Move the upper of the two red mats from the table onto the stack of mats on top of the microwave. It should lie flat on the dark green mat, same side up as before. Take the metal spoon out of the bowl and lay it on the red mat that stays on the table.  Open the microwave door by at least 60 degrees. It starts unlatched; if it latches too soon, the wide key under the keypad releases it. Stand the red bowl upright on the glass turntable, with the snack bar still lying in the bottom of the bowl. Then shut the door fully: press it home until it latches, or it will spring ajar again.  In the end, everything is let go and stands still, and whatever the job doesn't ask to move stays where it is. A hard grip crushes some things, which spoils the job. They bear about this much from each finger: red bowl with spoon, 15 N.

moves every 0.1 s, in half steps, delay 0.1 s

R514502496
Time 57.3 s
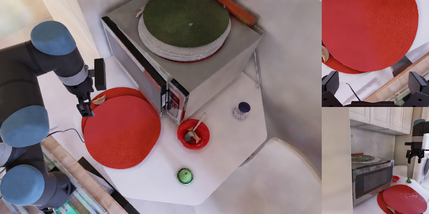C564 R442650330499600499517499401085

R529504494501498496500
R564510487502496491500
R590516483504494490500
R620522475502492489500
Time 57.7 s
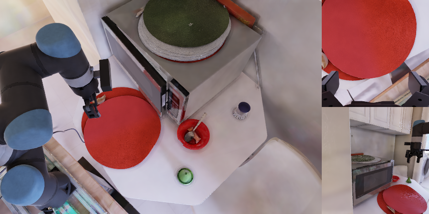C564 R449651329502600500518500402085

R634526471503490487500
R642528468503490484500
R644528469505490486500
R641528470505492486500
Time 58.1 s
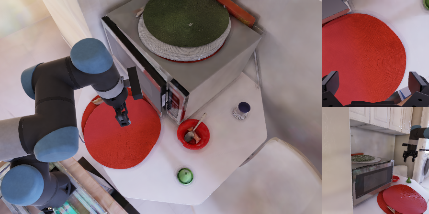C564 R471654324510599503523500403085

R643526471505490486500
R644526469505490483500
R645526471503490484500
R630524473505492486500
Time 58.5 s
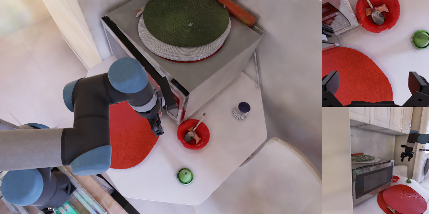C564 R501659318522597507530500405085

R616520477505492488500
R581514483504494493500
R556512488501496496500
R524506494
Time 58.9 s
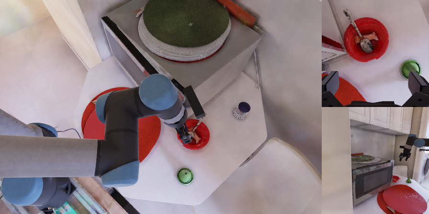C564 R519661315528595510534500406085

R511504496
hold
hold
R500504500
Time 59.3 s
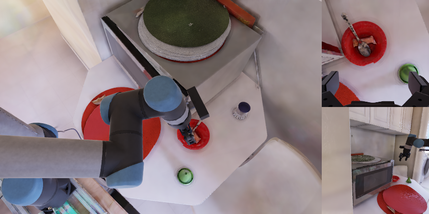C564 R522662314529595510534500406085

hold
hold
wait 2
R493510499503496505460
R487520499505490510460
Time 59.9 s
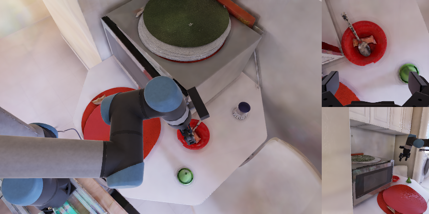C564 R522662314528595511535500406084

R476542500511476523460
R467560501516466533460
R456578499523456544466
R450584499523452547477
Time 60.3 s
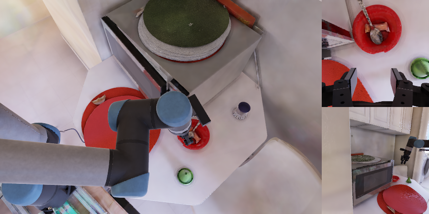C564 R517670314511597521548514413036

R449588498523448550491
R449588498525448551500
R450588496525448551500
R450588496525450551500
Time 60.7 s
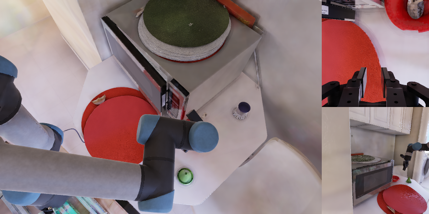C564 R508686314471590533563544436020

R452600497524454548500
R453612499524458548500
R463614502520470538500
R472608505516480530500
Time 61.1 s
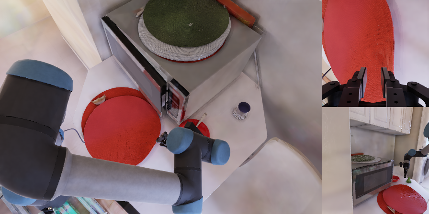C564 R500702313440573533561568460020

R482582505508492518500
R489558504506496511500
R496526502
R499512502
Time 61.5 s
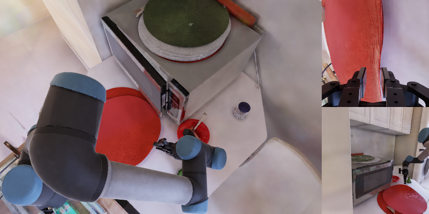C564 R496719314427560533553580471020

hold
hold
R492508503
R483516507
R471528512
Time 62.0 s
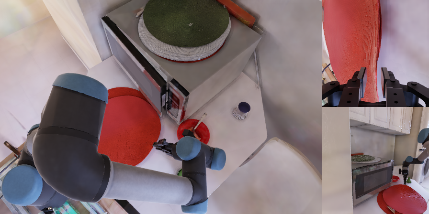C564 R495720314427560533553580471020

R464532517
R464530517
R468524515
R482512508
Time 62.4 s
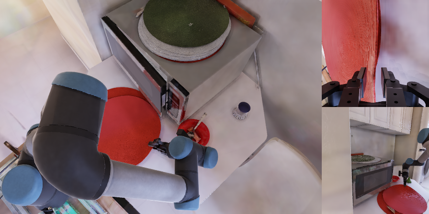C564 R490725316427560533553580472020

R490504505
R497500500499500502480
R497500500499500502480
R499500502499500502481
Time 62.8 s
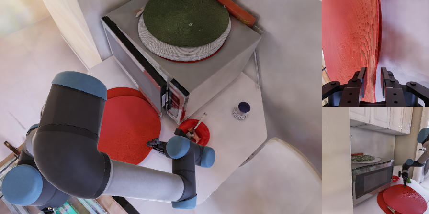C564 R488726317427560533553580471014

R500500500500500500491
R500500500500500500491
R500500500500498500492
hold
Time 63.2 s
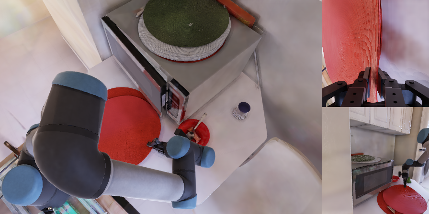C564 R488726317427559533552580471008

hold
hold
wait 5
R502492501499502504492
R502486501496502510492
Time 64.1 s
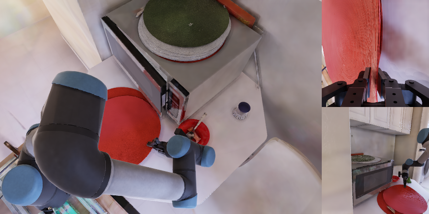C564 R488726317426560532552580471008

R503470503494502522492
R505460504492502527493
R502462501493502526494
R498474496494502519495
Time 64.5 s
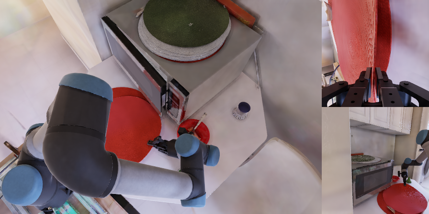C564 R489721317419551531541585468005

R485484481498500509495
R474488469
R470468468508500497496
R476446476515502495496
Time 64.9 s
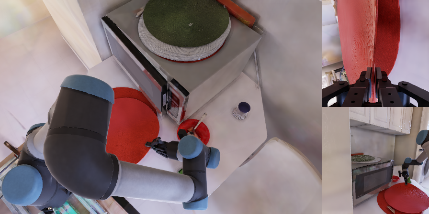C564 R486718315417546530536587466005

R480424483521502492496
R481418486521502492496
R485432490518502492496
R490450494512502495496
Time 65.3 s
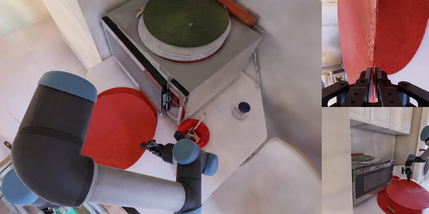C564 R482706310419546536540588477005

R494476498507500498496
R497488500
R499496502
R499496502
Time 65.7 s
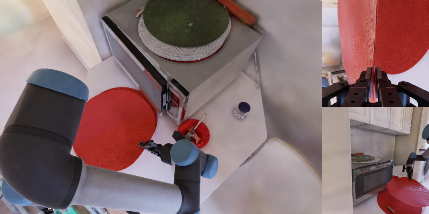C564 R481702310420546538542589481004

R499496502
R499496502
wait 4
R493488502501502496496
R489478504504502493496
R476450509510504482496
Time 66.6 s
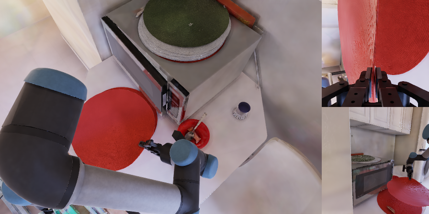C564 R481700310421547539543588481004

R470432510517504475496
R454402519522508466496
R450386523526510464496
R453372536528518466496
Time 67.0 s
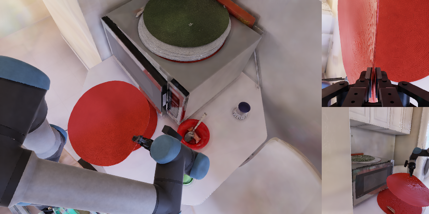C564 R474687313430554547556582488004

R460368542526520470496
R477374554521528482496
R490382563518532492496
R516402578512538511496
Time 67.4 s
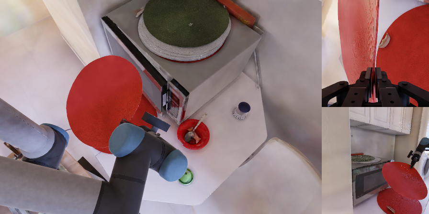C564 R468666320446557562568573492004

R535414587508540521496
R562432599505538528496
R575440606502534525496
R588454612497528524496
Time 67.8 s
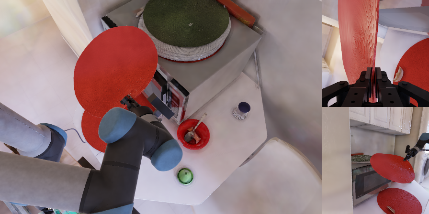C564 R475648338459547578555581480004

R591462612495524524496
R597472611493520523496
R598476610494518522496
R602480608493518520496
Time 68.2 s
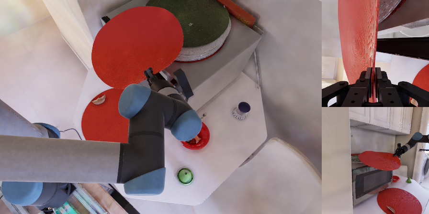C564 R491641358465544583539587470004

R602484608493516520496
R602486608491514519496
R602486608491514519496
R599490608491514519496
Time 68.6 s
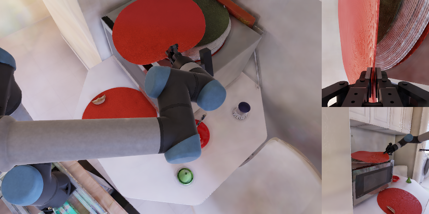C564 R509638377468543584524590463004

R598496607493514517496
R580516594497510513496
R566530579498508509496
R544546560
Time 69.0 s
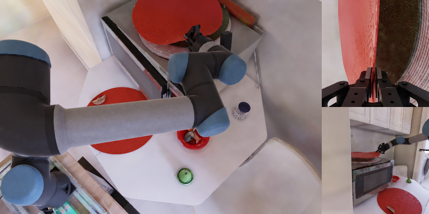C564 R524637394470544585513590458004

R534552549
R517548529
R510538516
R503520505
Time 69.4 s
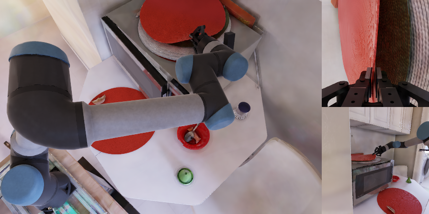C564 R531645403471544585511590458004

R502512504
R502506501499498502524
R502506501499498502524
R503506503499500502524
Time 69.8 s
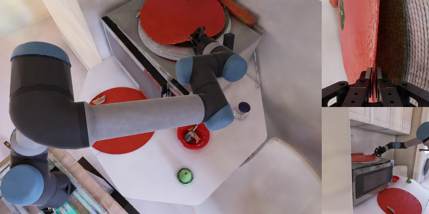C564 R531647403470544585511590457010

R502504501500500500512
hold
hold
hold
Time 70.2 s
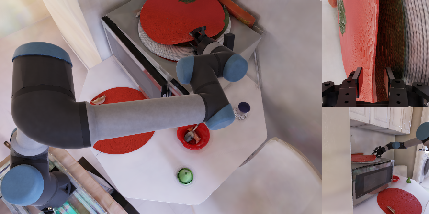C564 R531647403470544585511590457028

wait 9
R505494486
R510486474
R518472446
R524460430
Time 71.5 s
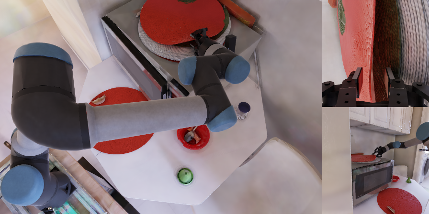C564 R532647401470544585511590457028

R511464433498490490500
R495474451496480483500
R472488465494462471520
R461496466492452464520
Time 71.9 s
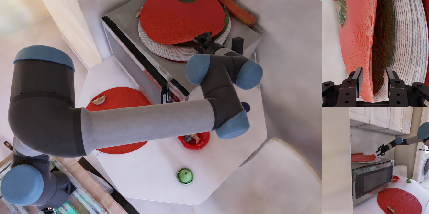C564 R533642390465547581520588457029

R451504465489442455519
R448506465487440454507
R448508465487438454500
R448506465487438454500
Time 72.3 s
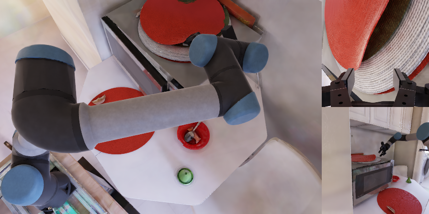C564 R526643384455561565552577463048

R447504464487438454500
R445500465487438454500
R445502465487438454500
R445502465488438453500
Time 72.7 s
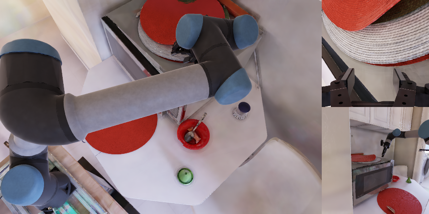C564 R516645376455581538584552487048

R447502464488438453500
R447502464488436453500
R448502465486436453500
R448502465486438453500
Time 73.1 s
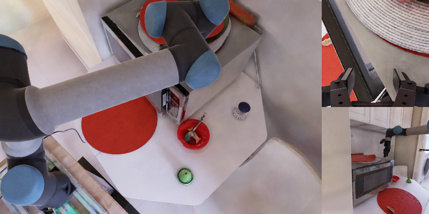C564 R508646371468593518594529516048

R451500468487444457500
R454502470490448462500
R466500478493462472500
R476500485496474480500
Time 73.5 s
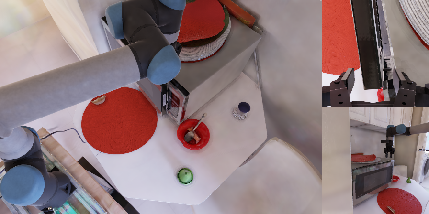C564 R499647364494600502585505552048

R487498494498488490500
R491498498500494497500
R497498500
hold
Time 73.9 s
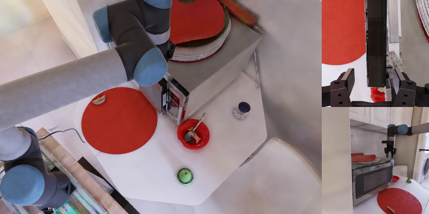C564 R497647363500600500581500559048

hold
hold
R497508500
R497516500
R497534500
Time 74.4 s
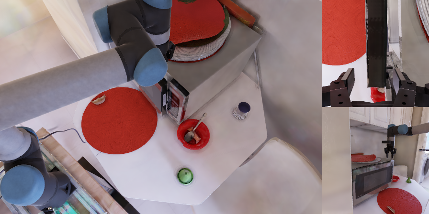C564 R497647363499600500581501559048

R499546502500498500500
R499554502
R499550502
R497540500
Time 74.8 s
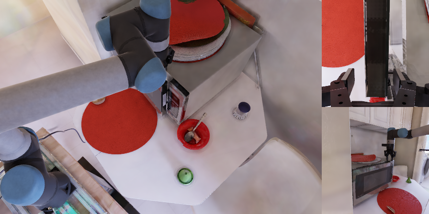C564 R497655363500600500580500560048

R497534500
R490520494500502500500
R481512488500506500500
R462506477500514500500
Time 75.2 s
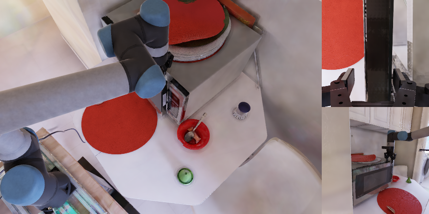C564 R496660362500600500581500559048

R450504469498518499500
R422506453491526495500
R401506443485532492500
R376508439477540490500
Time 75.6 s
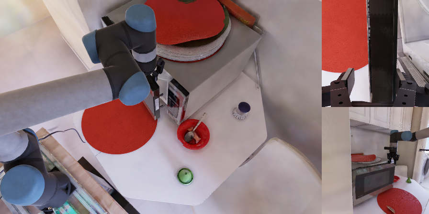C564 R485661356501600497587500549048

R364508442474542490500
R355508453471544491500
R353508459473544492500
R361504471473540495500
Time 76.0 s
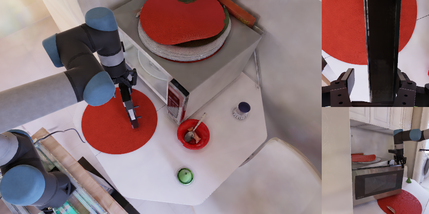C564 R461662346504598480597501524048

R370502479474536496500
R399500491480528498500
R420498494484522500500
R440498498489518501500
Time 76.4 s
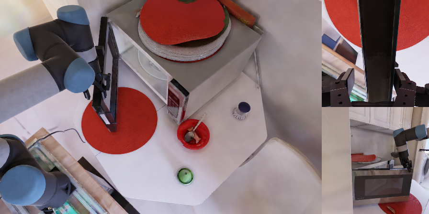C564 R439663343500594465600500502048

R445498499489516501500
R449500503490514499500
R449500503490514499500
R449500506492514501500
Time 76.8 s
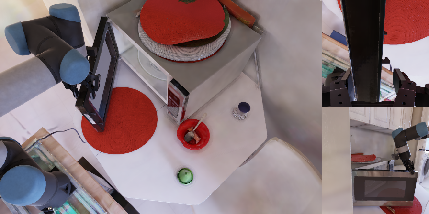C564 R429663343497591459600500492048

R449498506490516502500
R450498509493514502500
R450498509494516500500
R450500512497514500500
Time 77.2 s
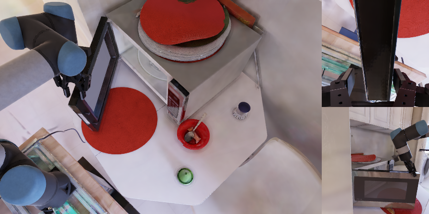C564 R420663344492589454599500483048

R450500512497516500500
R450500515500514500500
R450500515500514500500
R451498516500514500500
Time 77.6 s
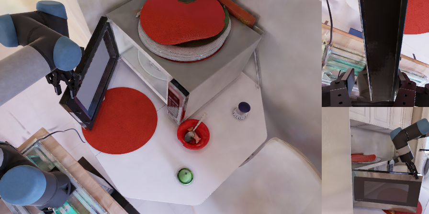C564 R411663346488588454597500474048

R451498516500514500500
R445498521500518500500
R439500524500518500500
R430500532500522500500
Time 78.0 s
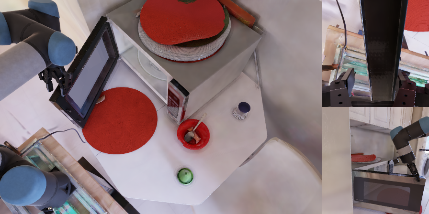C564 R403663348484588456594500466048

R424500535500522500500
R418498542500526500500
R417498547500528500500
R435500541500522500500
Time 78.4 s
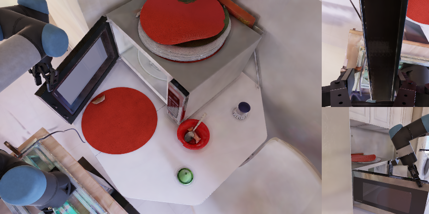C564 R388663355477588459587500451048

R454500529500516500500
R480500514500506500500
R491498508
hold
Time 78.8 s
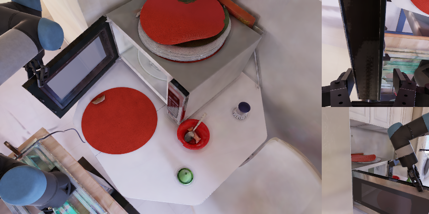C564 R380663360473588461583500444048

hold
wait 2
R505486507
R508472512
R522454517
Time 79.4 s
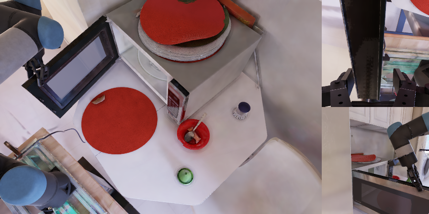C564 R380662360473588461583500444048

R534446519
R567458500
R589476480
R622498455504500498500
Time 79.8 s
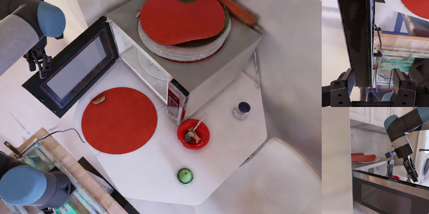C564 R388653363473588461583500444048

R637504447507500495500
R646516439514502491484
R643522437516502488484
R640532434522502484485
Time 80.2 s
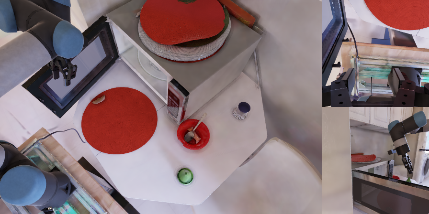C564 R413654354476591466582500443040

R640534434523502483500
R640538434524502481500
R639536433523502483500
R637538434523502483500
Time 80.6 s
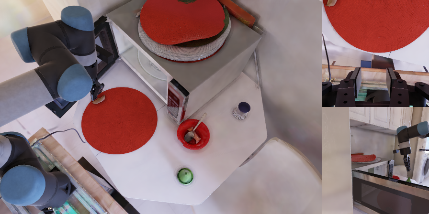C564 R439660342486597480582500442032

R637536434523502483500
R637538434524502481500
R637536434524500481500
R637538434526500483500
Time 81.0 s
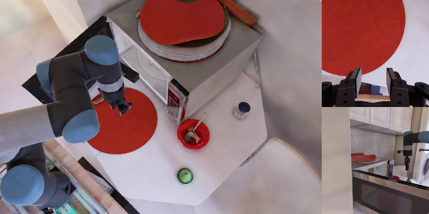C564 R464667331498600495581499441032

R636538436524502484500
R639540441524502484500
R640542447524502484500
R642548462527500484500
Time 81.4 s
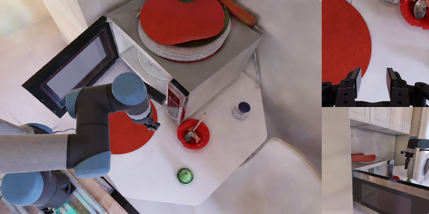C564 R490673320509599511580500440032

R643552474529502485500
R643556498530500487500
R643556513532500488500
R635560546532500491500
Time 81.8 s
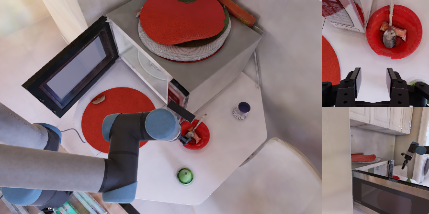C564 R513681316517595527580502440032

R626560565531500492500
R612564582528500495500
R605568584525498496500
R577572579518498497500
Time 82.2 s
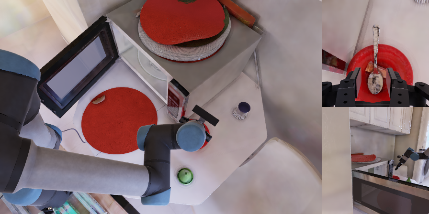C564 R537692326522587545581510442032

R554574572513498498500
R526560552
R515546537
R504522517
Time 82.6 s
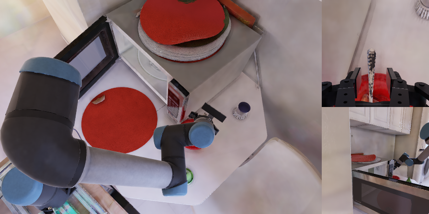C564 R548705340522582553581514444032

R502510507
hold
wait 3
R502512507
R505522515
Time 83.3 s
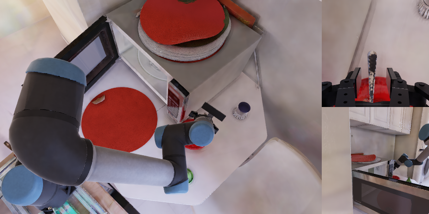C564 R549708342522582553581514444032

R509540526500502500500
R512548532
R512546529
R511536523
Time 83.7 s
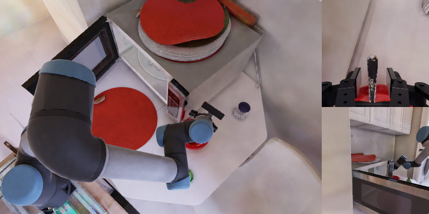C564 R550714346523582553581514443032

R505518512
R503508505
R500500500500500500468
R500500500500500500468
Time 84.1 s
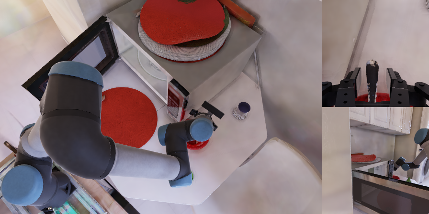C564 R551718349523582553581514443032

R498500499500500500469
R498500499500500500484
R498500499500500500485
R500500500500500500485
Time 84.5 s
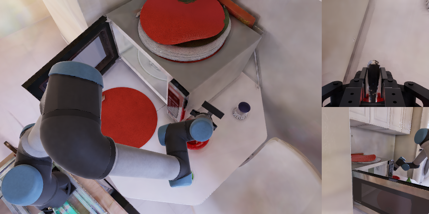C564 R551718349523582553581514443015

R500500500500500500485
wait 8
R501488498
R503474497
R504444493498502499490
R506422490495504496490
R502412473487512491490
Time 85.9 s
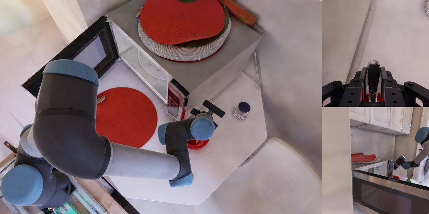C564 R551713348523582552580514442015

R497416460481518488490
R495436463481518488490
R496454475487514491490
R498478487493506496490
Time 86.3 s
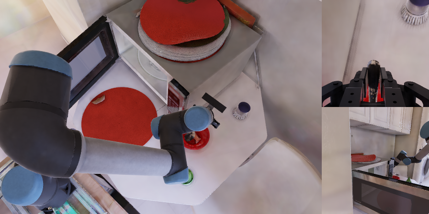C564 R551700342532585541575503434015

R498488496
R502494501
R502494501
R503494500
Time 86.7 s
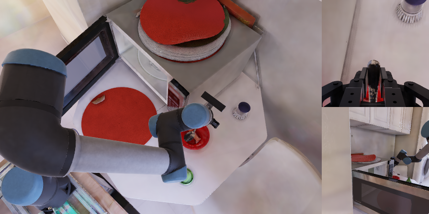C564 R551698341534586538574501433015

R502494501
R502496501
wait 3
R491498489500504500490
R480498480499506502490
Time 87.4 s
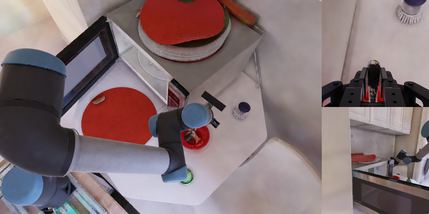C564 R551698341534586538574501433015

R456500456497512503490
R438502440496516505490
R411504414493522508490
R397504402492526509490
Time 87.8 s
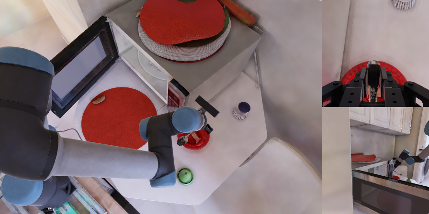C564 R542697333535587534568501427015

R378512406489528512490
R369518419490528515490
R357532457490528518490
R354540484490526520490
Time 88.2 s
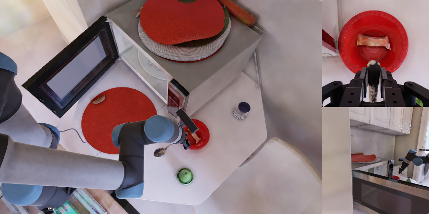C564 R521699317533592522555500416015

R353550522489524522490
R357554539489520522490
R363560553490518520490
R369564553491516519490
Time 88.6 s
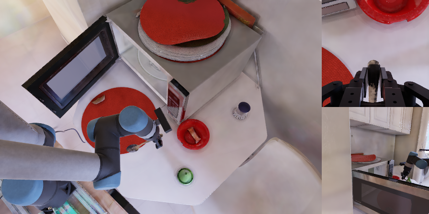C564 R495707321524596512542500409015

R388570546492512515490
R406576537496508510490
R434574527498504506490
R447570520
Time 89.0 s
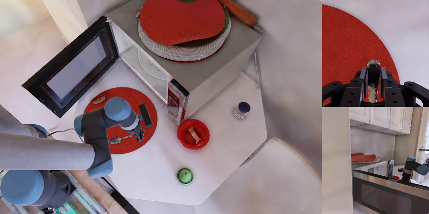C564 R476719329517598507536500407015

R468554512
R480544504
R492524501
R493516499
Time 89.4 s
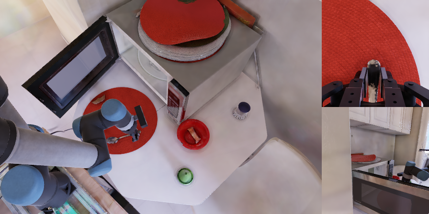C564 R472727331517598506535500406015

R494506498499500502525
R494506498499500502525
R494506498500500503525
R493506499502498501516
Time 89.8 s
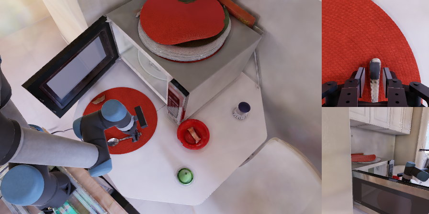C564 R472728331517598506535500406030

R496504499
hold
hold
hold
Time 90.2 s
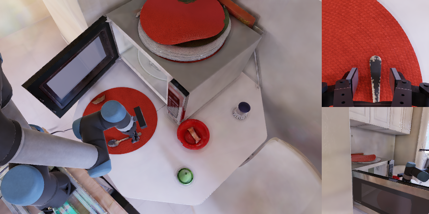C564 R471729331516598507536500407040

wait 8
R500486500
R500470500
R510452501494494495500
R521444500489486491500
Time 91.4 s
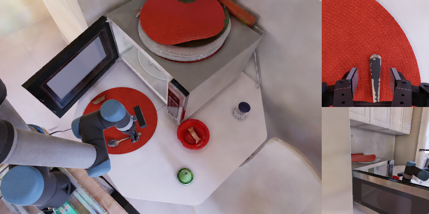C564 R471726331516599506536500407040

R538452499482470484489
R549462498477460477489
R562470499471448472490
R568468498467444468500
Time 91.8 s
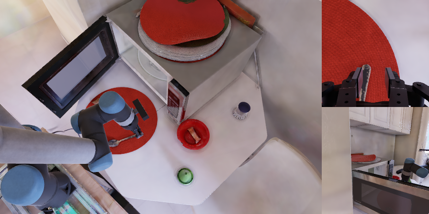C564 R476719330523597500549488414029

R572466500465442467500
R571466501465442467500
R571466501467442468500
R569468500465442470500
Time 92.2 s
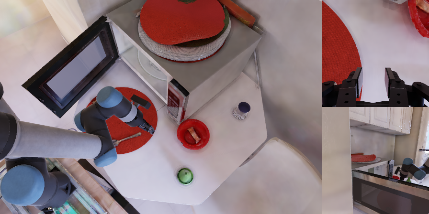C564 R490713330547588492572457446029

R571472501465444467500
R572478500465444464500
R569500500469456460500
R562520499476466458500
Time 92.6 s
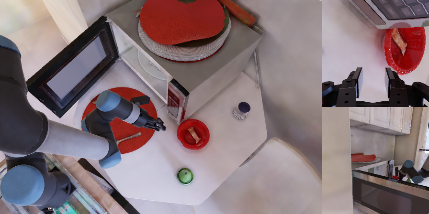C564 R503709330567574495573433484029

R543534500486484464500
R530534499494492473500
R516520500498500487500
R507508501
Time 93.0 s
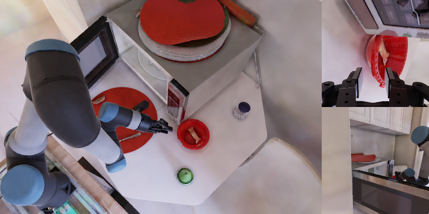C564 R510713330580559497559419498029

hold
R502496501
R502496501
R502496501
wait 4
R513508501
R523516501
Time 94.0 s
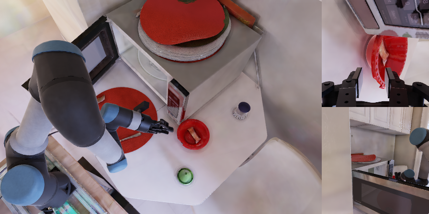C564 R511714330582558497558418498029

R543530500
R554540499
R559544496
R554542496
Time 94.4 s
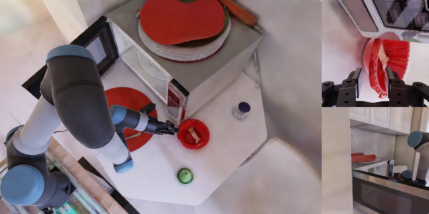C564 R518719330582557497557418498029

R541534496
R534530498
R518520497
R510512498
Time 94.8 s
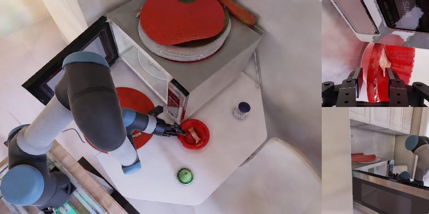C564 R526724330582557497557418498029

R500506497502500501488
R498506499500500500488
R498506499500500500489
R498506499
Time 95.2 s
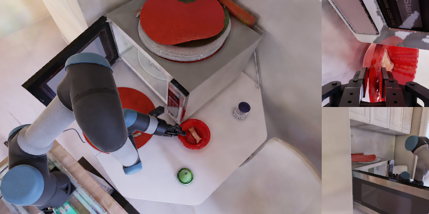C564 R526725329582557497557418498017

hold
hold
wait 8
R503490497
R502482494
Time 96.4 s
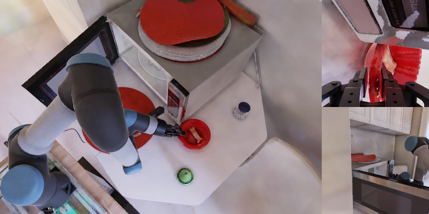C564 R526726329582557497557418498017

R498462485
R493448478
R487438470
R482438469
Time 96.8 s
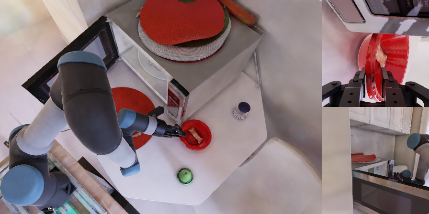C564 R526721327582558497558418498017

R483452474
R489464482
R497482492
R500490497
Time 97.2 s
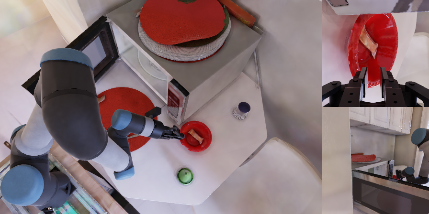C564 R523712322582558497557418498017

R502494501
R502494501
R502496501
R500496500
R500496500
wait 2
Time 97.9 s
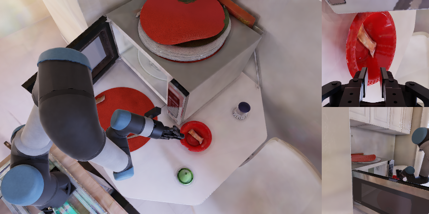C564 R523711322582557497557418498017

hold
R494504510500502500512
R487508518500506500512
R472518534500512500511
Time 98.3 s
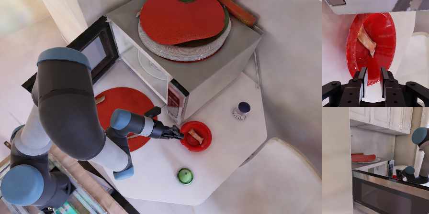C564 R522711323582557496557418498023

R465526543500518500500
R466528542500516500500
R474522530500512500500
R488512514
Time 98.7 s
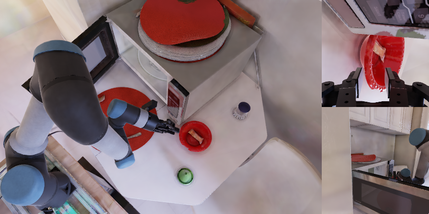C564 R517715329581557489556418492029

R495508506
R500504500
R500504500
R500504500
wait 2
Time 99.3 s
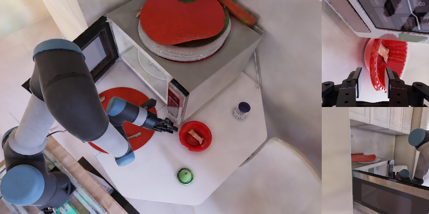C564 R516716331581557487556418491029

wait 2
R498502496500494500500
R496500489500488500500
R503506484499484502500
R510512482499484502500
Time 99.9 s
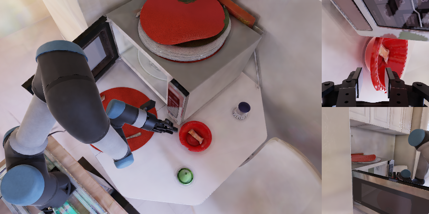C564 R515716330582557491557418494029

R530526487500490500500
R542534492
R551538497
R548536497
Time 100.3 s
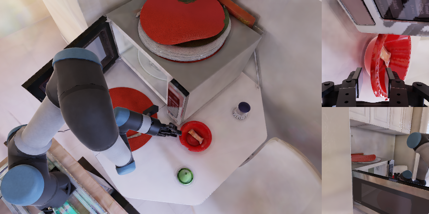C564 R521720328582557496557418497029

R541530496
R532526496
R517514496
R507506498
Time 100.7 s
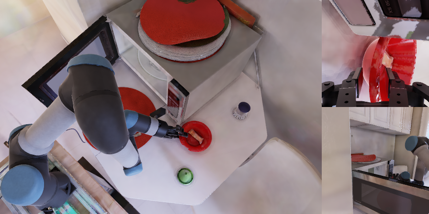C564 R528725327582557496557418497029

R500500497499500502488
R500500500499500502488
R500498500500500500489
hold
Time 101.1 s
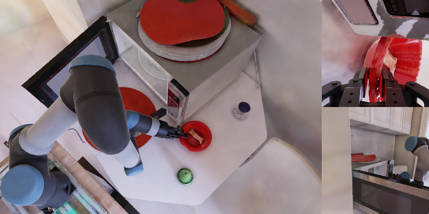C564 R528726327582558495557418497017

hold
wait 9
R500492500
R500484500
R498472499
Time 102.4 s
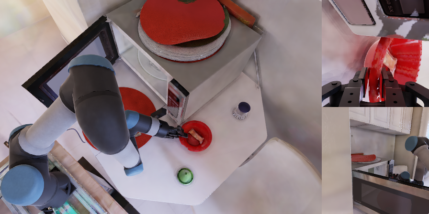C564 R529725327582557496557418497017

R498466499
R492462493
R488462489
R485472487
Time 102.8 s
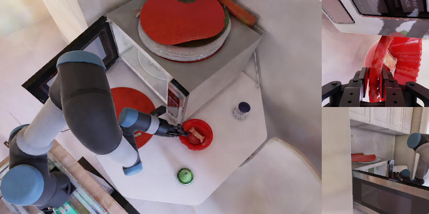C564 R528719327582557495557418497017

R488478489
R494490495
R498496499
hold
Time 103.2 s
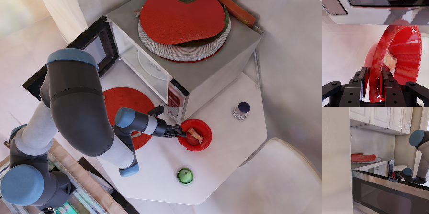C564 R526715325582557495557418497017

hold
R493498496
R484494491
R463484481500498503500
R452478476
R427468468499498504500
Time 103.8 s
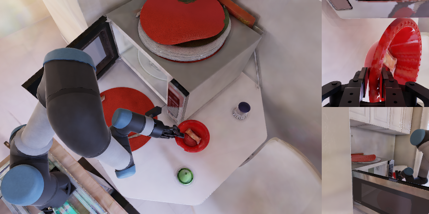C564 R522714323581558496558419497017

R414464465499498504500
R397458471499496504500
R395460480
R390464502499496502500
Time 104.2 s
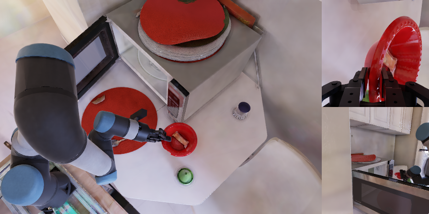C564 R506707317580560497560420499017

R388468516497496503500
R394474542
R399480555
R408488574502496501500
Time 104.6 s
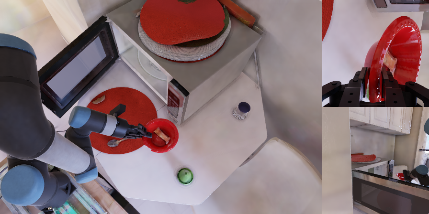C564 R486702321579561498561421501017

R412492582
R421494590500490500500
R425494594501488498500
R436496601500480500500
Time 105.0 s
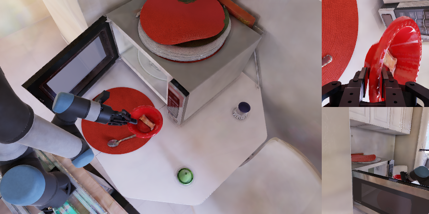C564 R470700336579562501562421503017

R439498606500478500500
R449500612500472500500
R455502615501468498500
R470504620500462500500
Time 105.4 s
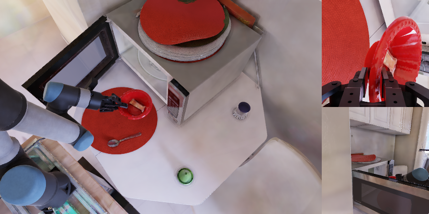C564 R459700355578562513560421512017

R478506622500460500500
R496506619500462500500
R509506617500464500500
R522506596500470500500
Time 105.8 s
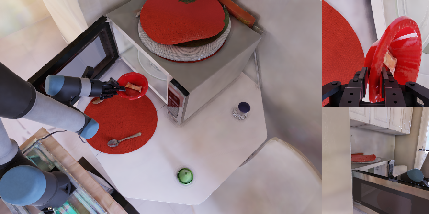C564 R457700376573561531556421526017

R525506581500476500500
R523506552500486500500
R518504537500490500500
R510504516
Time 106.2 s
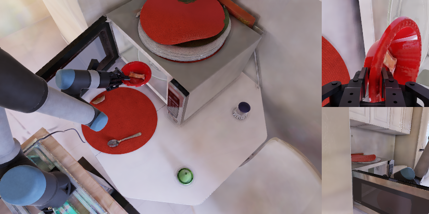C564 R460701389568561541551421533017

R506504508
R503504503
R502504501
hold
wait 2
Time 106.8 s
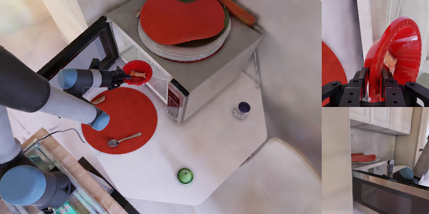C564 R461701391567561542551421534017

hold
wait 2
R508500509
R515500516
R533500532500496500500
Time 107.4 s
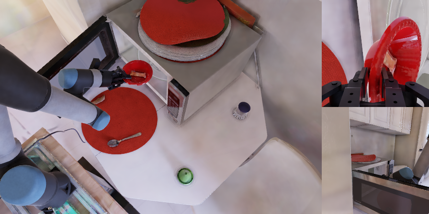C564 R462701392567561542551421534017

R545502542500494500500
R563504558499492502500
R571504565499492502500
R578504571499492502500
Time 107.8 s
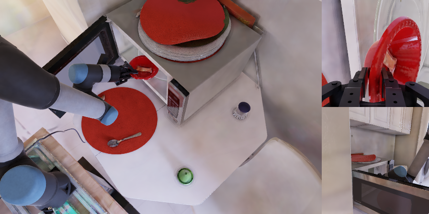C564 R471702400565562544550421536017

R578504571500492500500
R574504570500492500500
R572504566500492500500
R560508556499494502500
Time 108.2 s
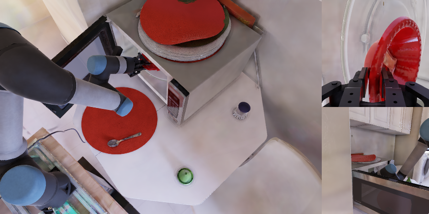C564 R483702412563562547548421538017

R551510545497496500500
R536514532
R530514526
R524516518
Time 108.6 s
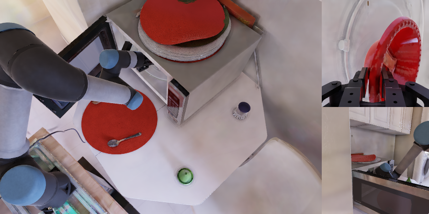C564 R494704421562562549547422541017

R521516516
R512510508
R505506504
R500502500500498500512
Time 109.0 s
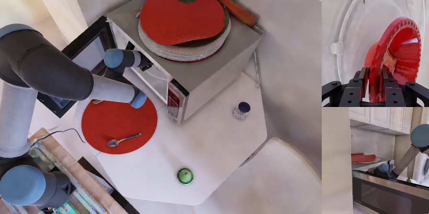C564 R497706424562562549547422541017

R500500500500498500512
R500500497500500500511
hold
hold
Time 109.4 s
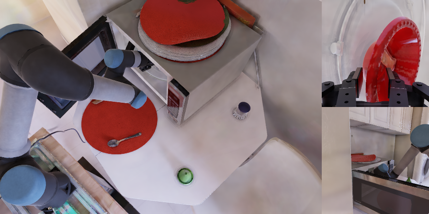C564 R497706424561562549547422541029

hold
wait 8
R491490495
R482482487
R466472472
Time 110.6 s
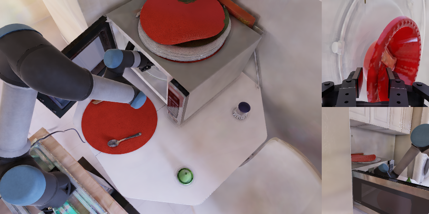C564 R496705423561562549547422541029

R455470463
R431474442
R416484429
R405478411
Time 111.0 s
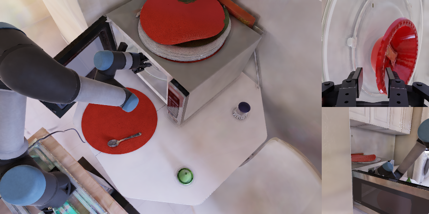C564 R489701417561562549547422541029

R406466407
R416458413
R427460423
R451470447
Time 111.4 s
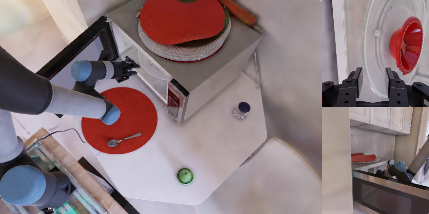C564 R470695399561562549547422541029

R465478461
R486490485
R492498493
hold
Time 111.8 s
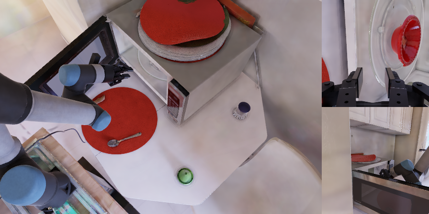C564 R464691392562562549546421541029

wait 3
R491492498498502506500
R486480495495506509500
R465450488491514519500
R454430483486518525500
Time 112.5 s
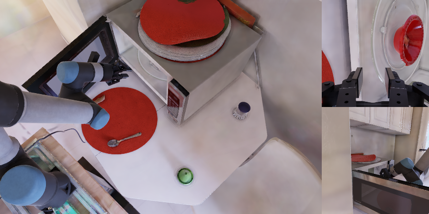C564 R462689391560566546551425542029

R436410479484526531500
R432406478481530531500
R422406477482538530500
R418408476482542527500
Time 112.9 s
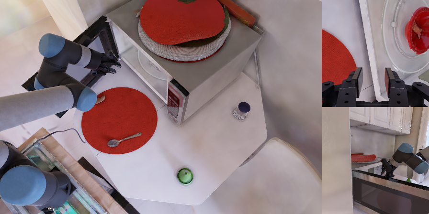C564 R451675387552581528571441539029

R412418476483548522500
R409422476481552518500
R408436478484556512500
R409442479483558507500
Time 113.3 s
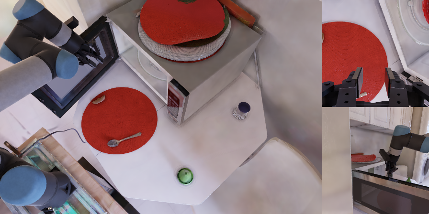C564 R434661382544590502588456521029

R409452479483560504500
R410454482483560504500
R408456481483560504500
R410456482483558504500
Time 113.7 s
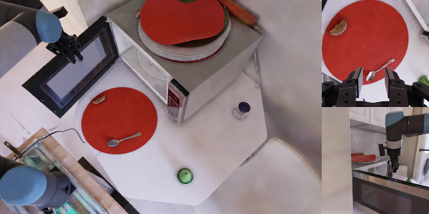C564 R417652378537590476591460491029

R408456481483558504500
R407458482483558504500
R397464487483558504500
R389470496483554504500
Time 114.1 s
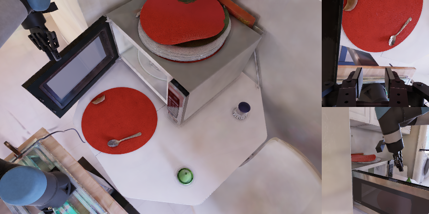C564 R400644374522587455583460463029

R383494515489538504500
R383512528493524502500
R400540535497510500500
R416550532
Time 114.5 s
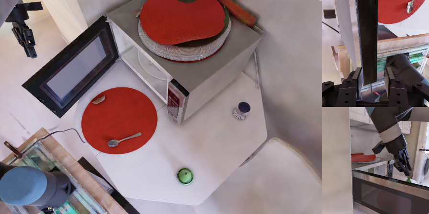C564 R380644376509584446574458447029

R452576522
R474592509
R501596496
R509584489
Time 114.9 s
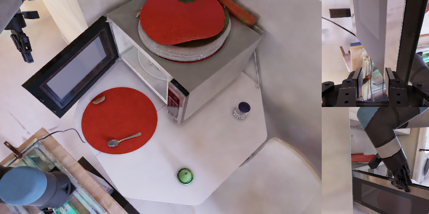C564 R371657380509583446573457447029

R524552481499498502500
R532528475499496502500
R540506469502492501500
R543502466502490501500
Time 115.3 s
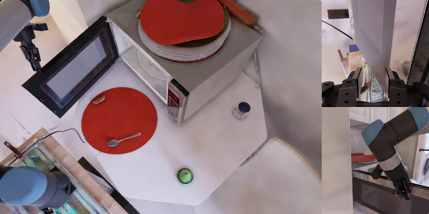C564 R375666376509583445574458448029

R550498461500484500500
R554498460500480500500
R556498461500478500500
R554498465502480501500
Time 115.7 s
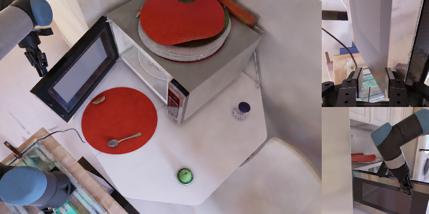C564 R384667369515583447579458456029

R549498471500484500500
R545500473500486500500
R541500477500486500500
R541500477500486500500
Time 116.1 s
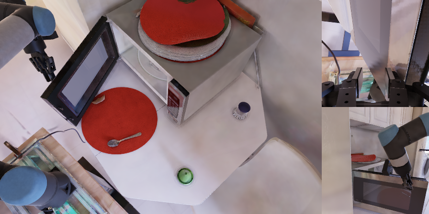C564 R392666365520583448583458464029

R541498480500486500500
R541498480500486500500
R541498480502486501500
R541500480501486498500
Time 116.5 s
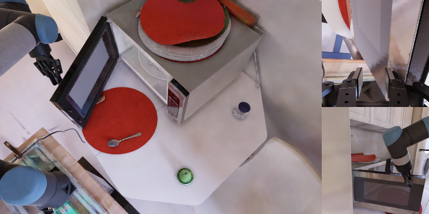C564 R400666361525583451586458473029

R541500483500486500500
R543500484500486500500
R543498484502486501500
R543500484500486500500
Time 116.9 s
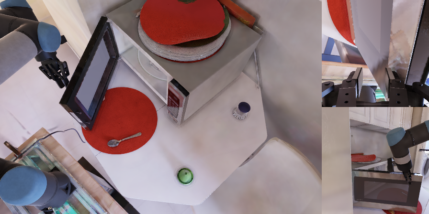C564 R407667358529583453589458480029

R544500486500486500500
R546500487500486500500
R549498487500486500500
R549498487500484500500
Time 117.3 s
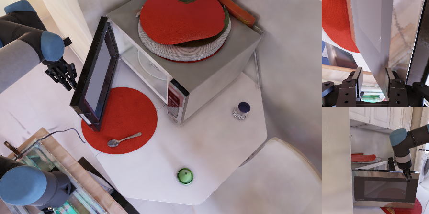C564 R414667356533584456590458487029

R545500489500486500500
R539500492500488500500
R522500496500494500500
R511498496
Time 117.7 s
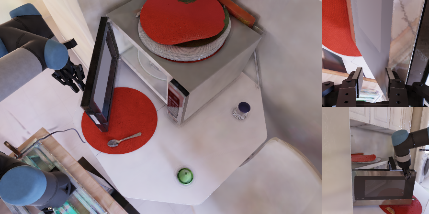C564 R423667354537583459591458496029

hold
hold
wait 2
R514500499500496500500
R527500497500490500500
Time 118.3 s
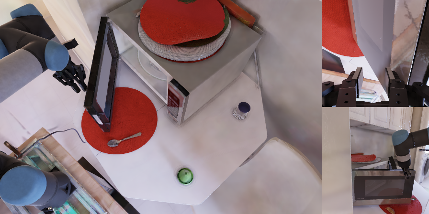C564 R424666354537584459591458496029

R558500495501482498500
R578500494503474497500
R613500498510462495500
R633500503515450495500
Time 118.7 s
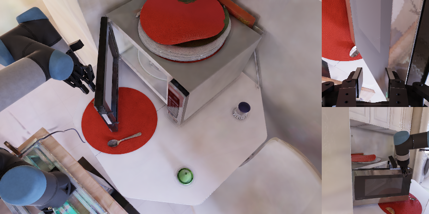C564 R435667353543584466590457507029

R642498511520446496500
R634498517520448499500
R615500524518454500500
R602502526516458500500
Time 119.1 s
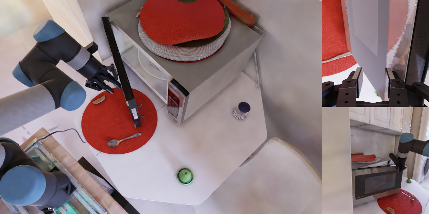C564 R459666355552585491583453530029

R584502529513464501500
R576502529511468502500
R560502526509474505500
R553502525507478504500
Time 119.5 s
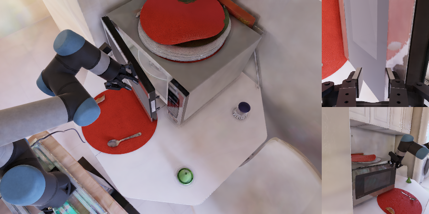C564 R473666360551585509575450543029

R542500521505484504500
R538500520504486501500
R530498518502488501500
R525500517502490501500
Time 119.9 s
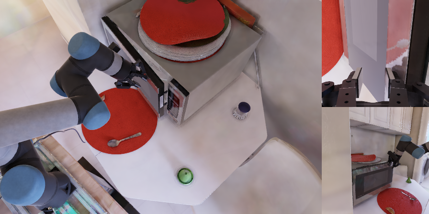C564 R482667364548586518571450550029

R522498514500492500500
R521500513
R521498513500494500500
R519500514502494501500
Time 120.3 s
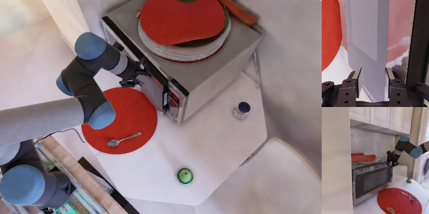C564 R485667366547586520568450554029

R521500513502492501500
R519498512
R513498509
R509498505
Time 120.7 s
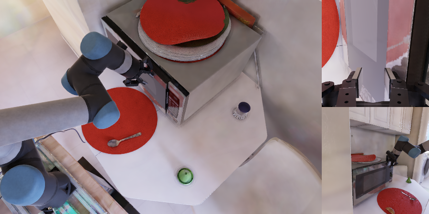C564 R488667368545586523567450556029

R506498502
R505498504
R505498504
R504498501
R504498501
R503498503
R503498503
R503498503
R505498504
R505496504501498498500
R505496504
R505494504
R505494504
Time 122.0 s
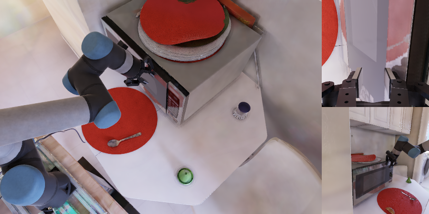C564 R489667368545586523566450556029

R505492504503500497500
R506492505
R506492505
R506492505
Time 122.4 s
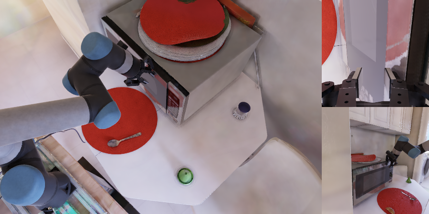C564 R489666368546586523566449556029

R506490505
R506490505503500497500
R506490505
R506490505
R506490505
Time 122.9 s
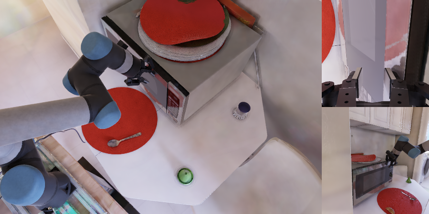C564 R489666368547585524565449556029

R506490505503500497500
R506490505
R506490505
R506488505
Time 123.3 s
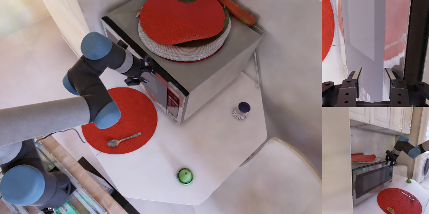C564 R489666368547585524565448556029

R508488507503500497500
R508486507
R508486507502500494500
R500500500500500500500
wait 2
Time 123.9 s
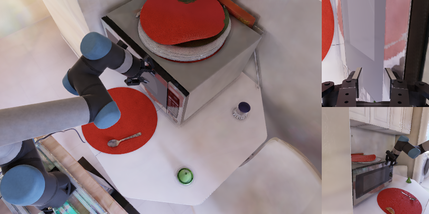C564 R489666368547585524565448556029

R503494503
R503494503
R502496501
hold
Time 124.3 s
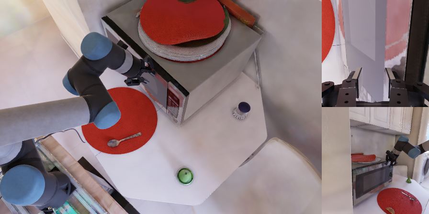C564 R489666368547585524565448556029

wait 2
R488496489
R476494479
R451490462500498506500
R435490453499496513500
R429494459499488531540
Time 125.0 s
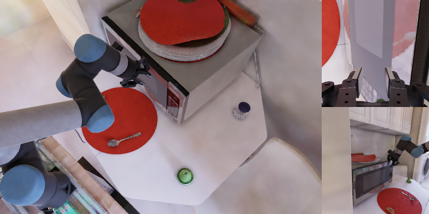C564 R484664364546586525565449556029

R434500472497484546540
R432502480498478562540
R425500479497474570540
R428498482497474570531
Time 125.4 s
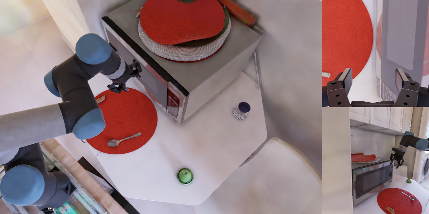C564 R471663359515595527571470564060

R435498483497476564519
R452500488497484546508
R467500489499488531500
R486502495499496513500
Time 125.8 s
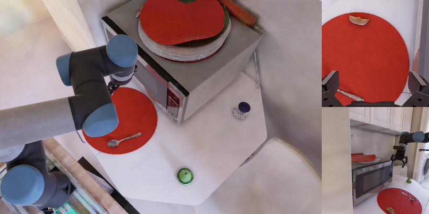C564 R461662356477594526568496574084

R494502498499498507500
R500504500
R498504499
R498504499
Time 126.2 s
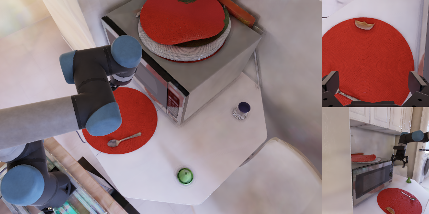C564 R460662356473593525567499575085

R498504499
R498504499
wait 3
R489512504502502494460
R479522508504506490460
R460542518507512477460
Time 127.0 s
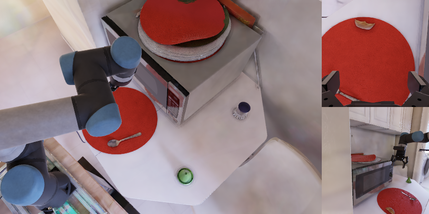C564 R459664356474593526567498574076

R448556523509516468460
R435566528510518461475
R435568528510518461486
R434568530510518461500
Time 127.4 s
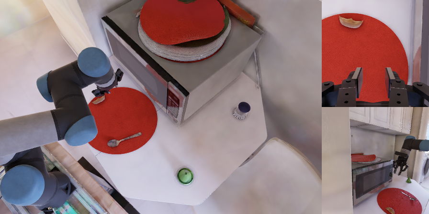C564 R449674360496595532572480567029

R432568529512518460500
R432566529512518460500
R432568529510518461500
R435570528510518461500
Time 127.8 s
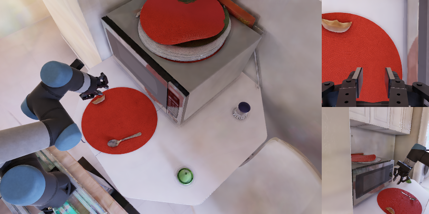C564 R438686366524590537571458556029

R434570527512518462500
R439576524511516467500
R445582521508516470500
R461590517506512478500
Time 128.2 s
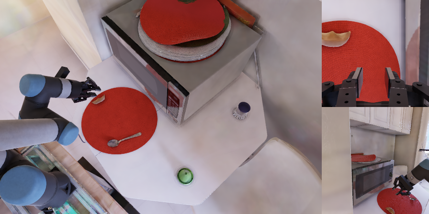C564 R426700371548579539564438546029

R472592510505508483500
R488574505504502493500
R493554502
R499524502
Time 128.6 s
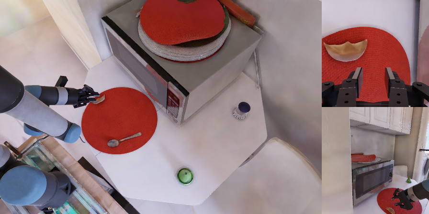C564 R422715372557573539560431541029

R499510502
hold
hold
R505506504
R510512506
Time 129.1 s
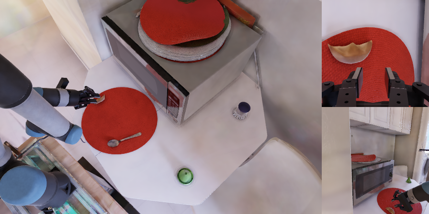C564 R422717372557573539560431541029

R519524512
R524530515
R521530513
R512524508
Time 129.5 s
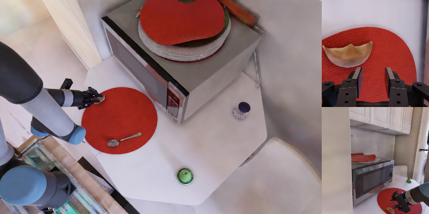C564 R425722374557573539560431541029

R506516502
R503514503
R503510500
R503508500
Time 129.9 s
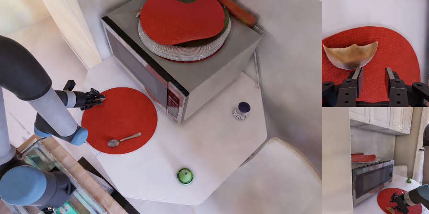C564 R426725374557573539560431541029

R503506497
R503508497
R503508497
R503508497
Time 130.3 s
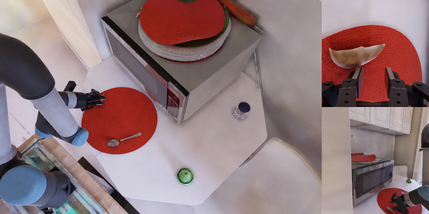C564 R426726374557573539560431541029

R501504498
hold
R501492498
R503484497
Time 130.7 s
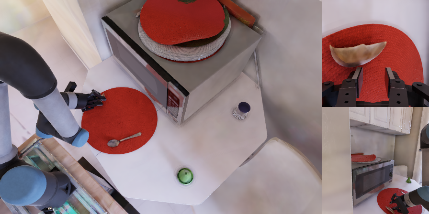C564 R427727374557573539560431541029

R500474494
R497470492
R483462485
R473458479
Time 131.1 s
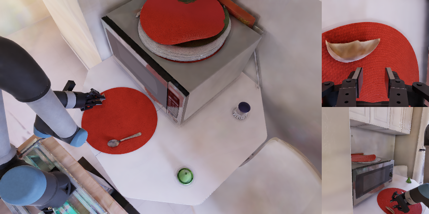C564 R426722373557573539560431541029

R470462479
R478472483
R489484491
R495492496
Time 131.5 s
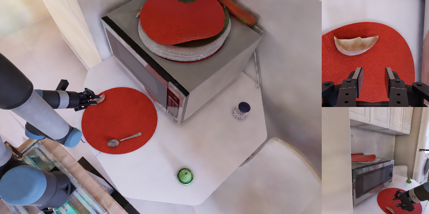C564 R422717370557573539560431541029

hold
hold
hold
R501484496
R502468494
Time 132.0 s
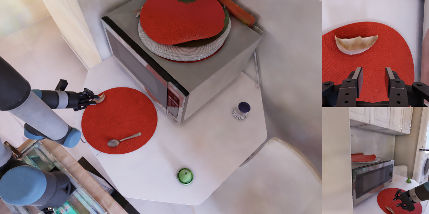C564 R422716369557573539560431541029

R508430488496500505500
R510404485492500509500
R516382479487500518540
R516382479486500522540
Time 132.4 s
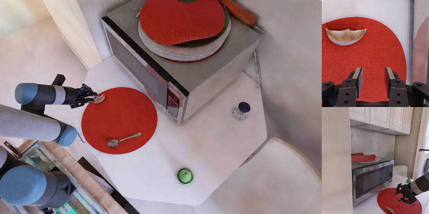C564 R423704367554576536563436544029

R513408485488502519540
R508434491492500515540
R505472497498500506531
R504484501500500503519
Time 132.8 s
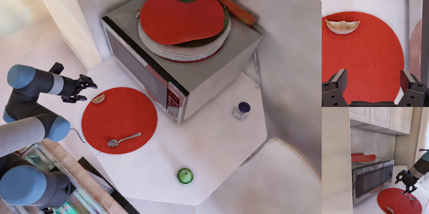C564 R425689364545584530570446548071

R503498503501500498508
hold
hold
hold
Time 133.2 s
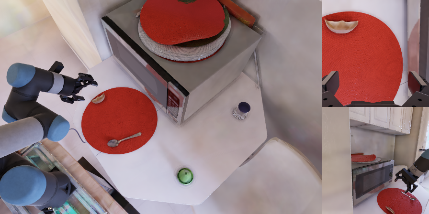C564 R425688364544584530570446548085

hold
hold
hold
hold
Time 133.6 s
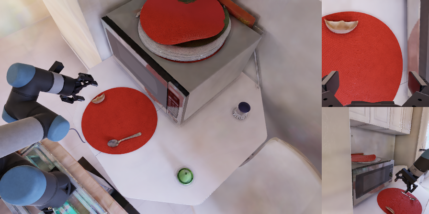C564 R425688364544584530570446548085

hold
hold
hold
hold
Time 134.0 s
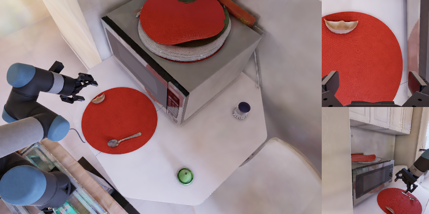C564 R425688364544584530570446548085

hold
hold
hold
hold
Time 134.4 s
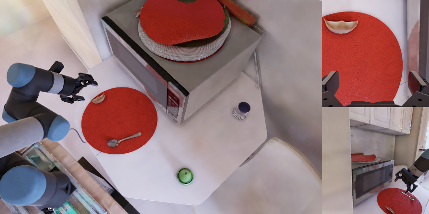C564 R425688364544584530570446548085

done
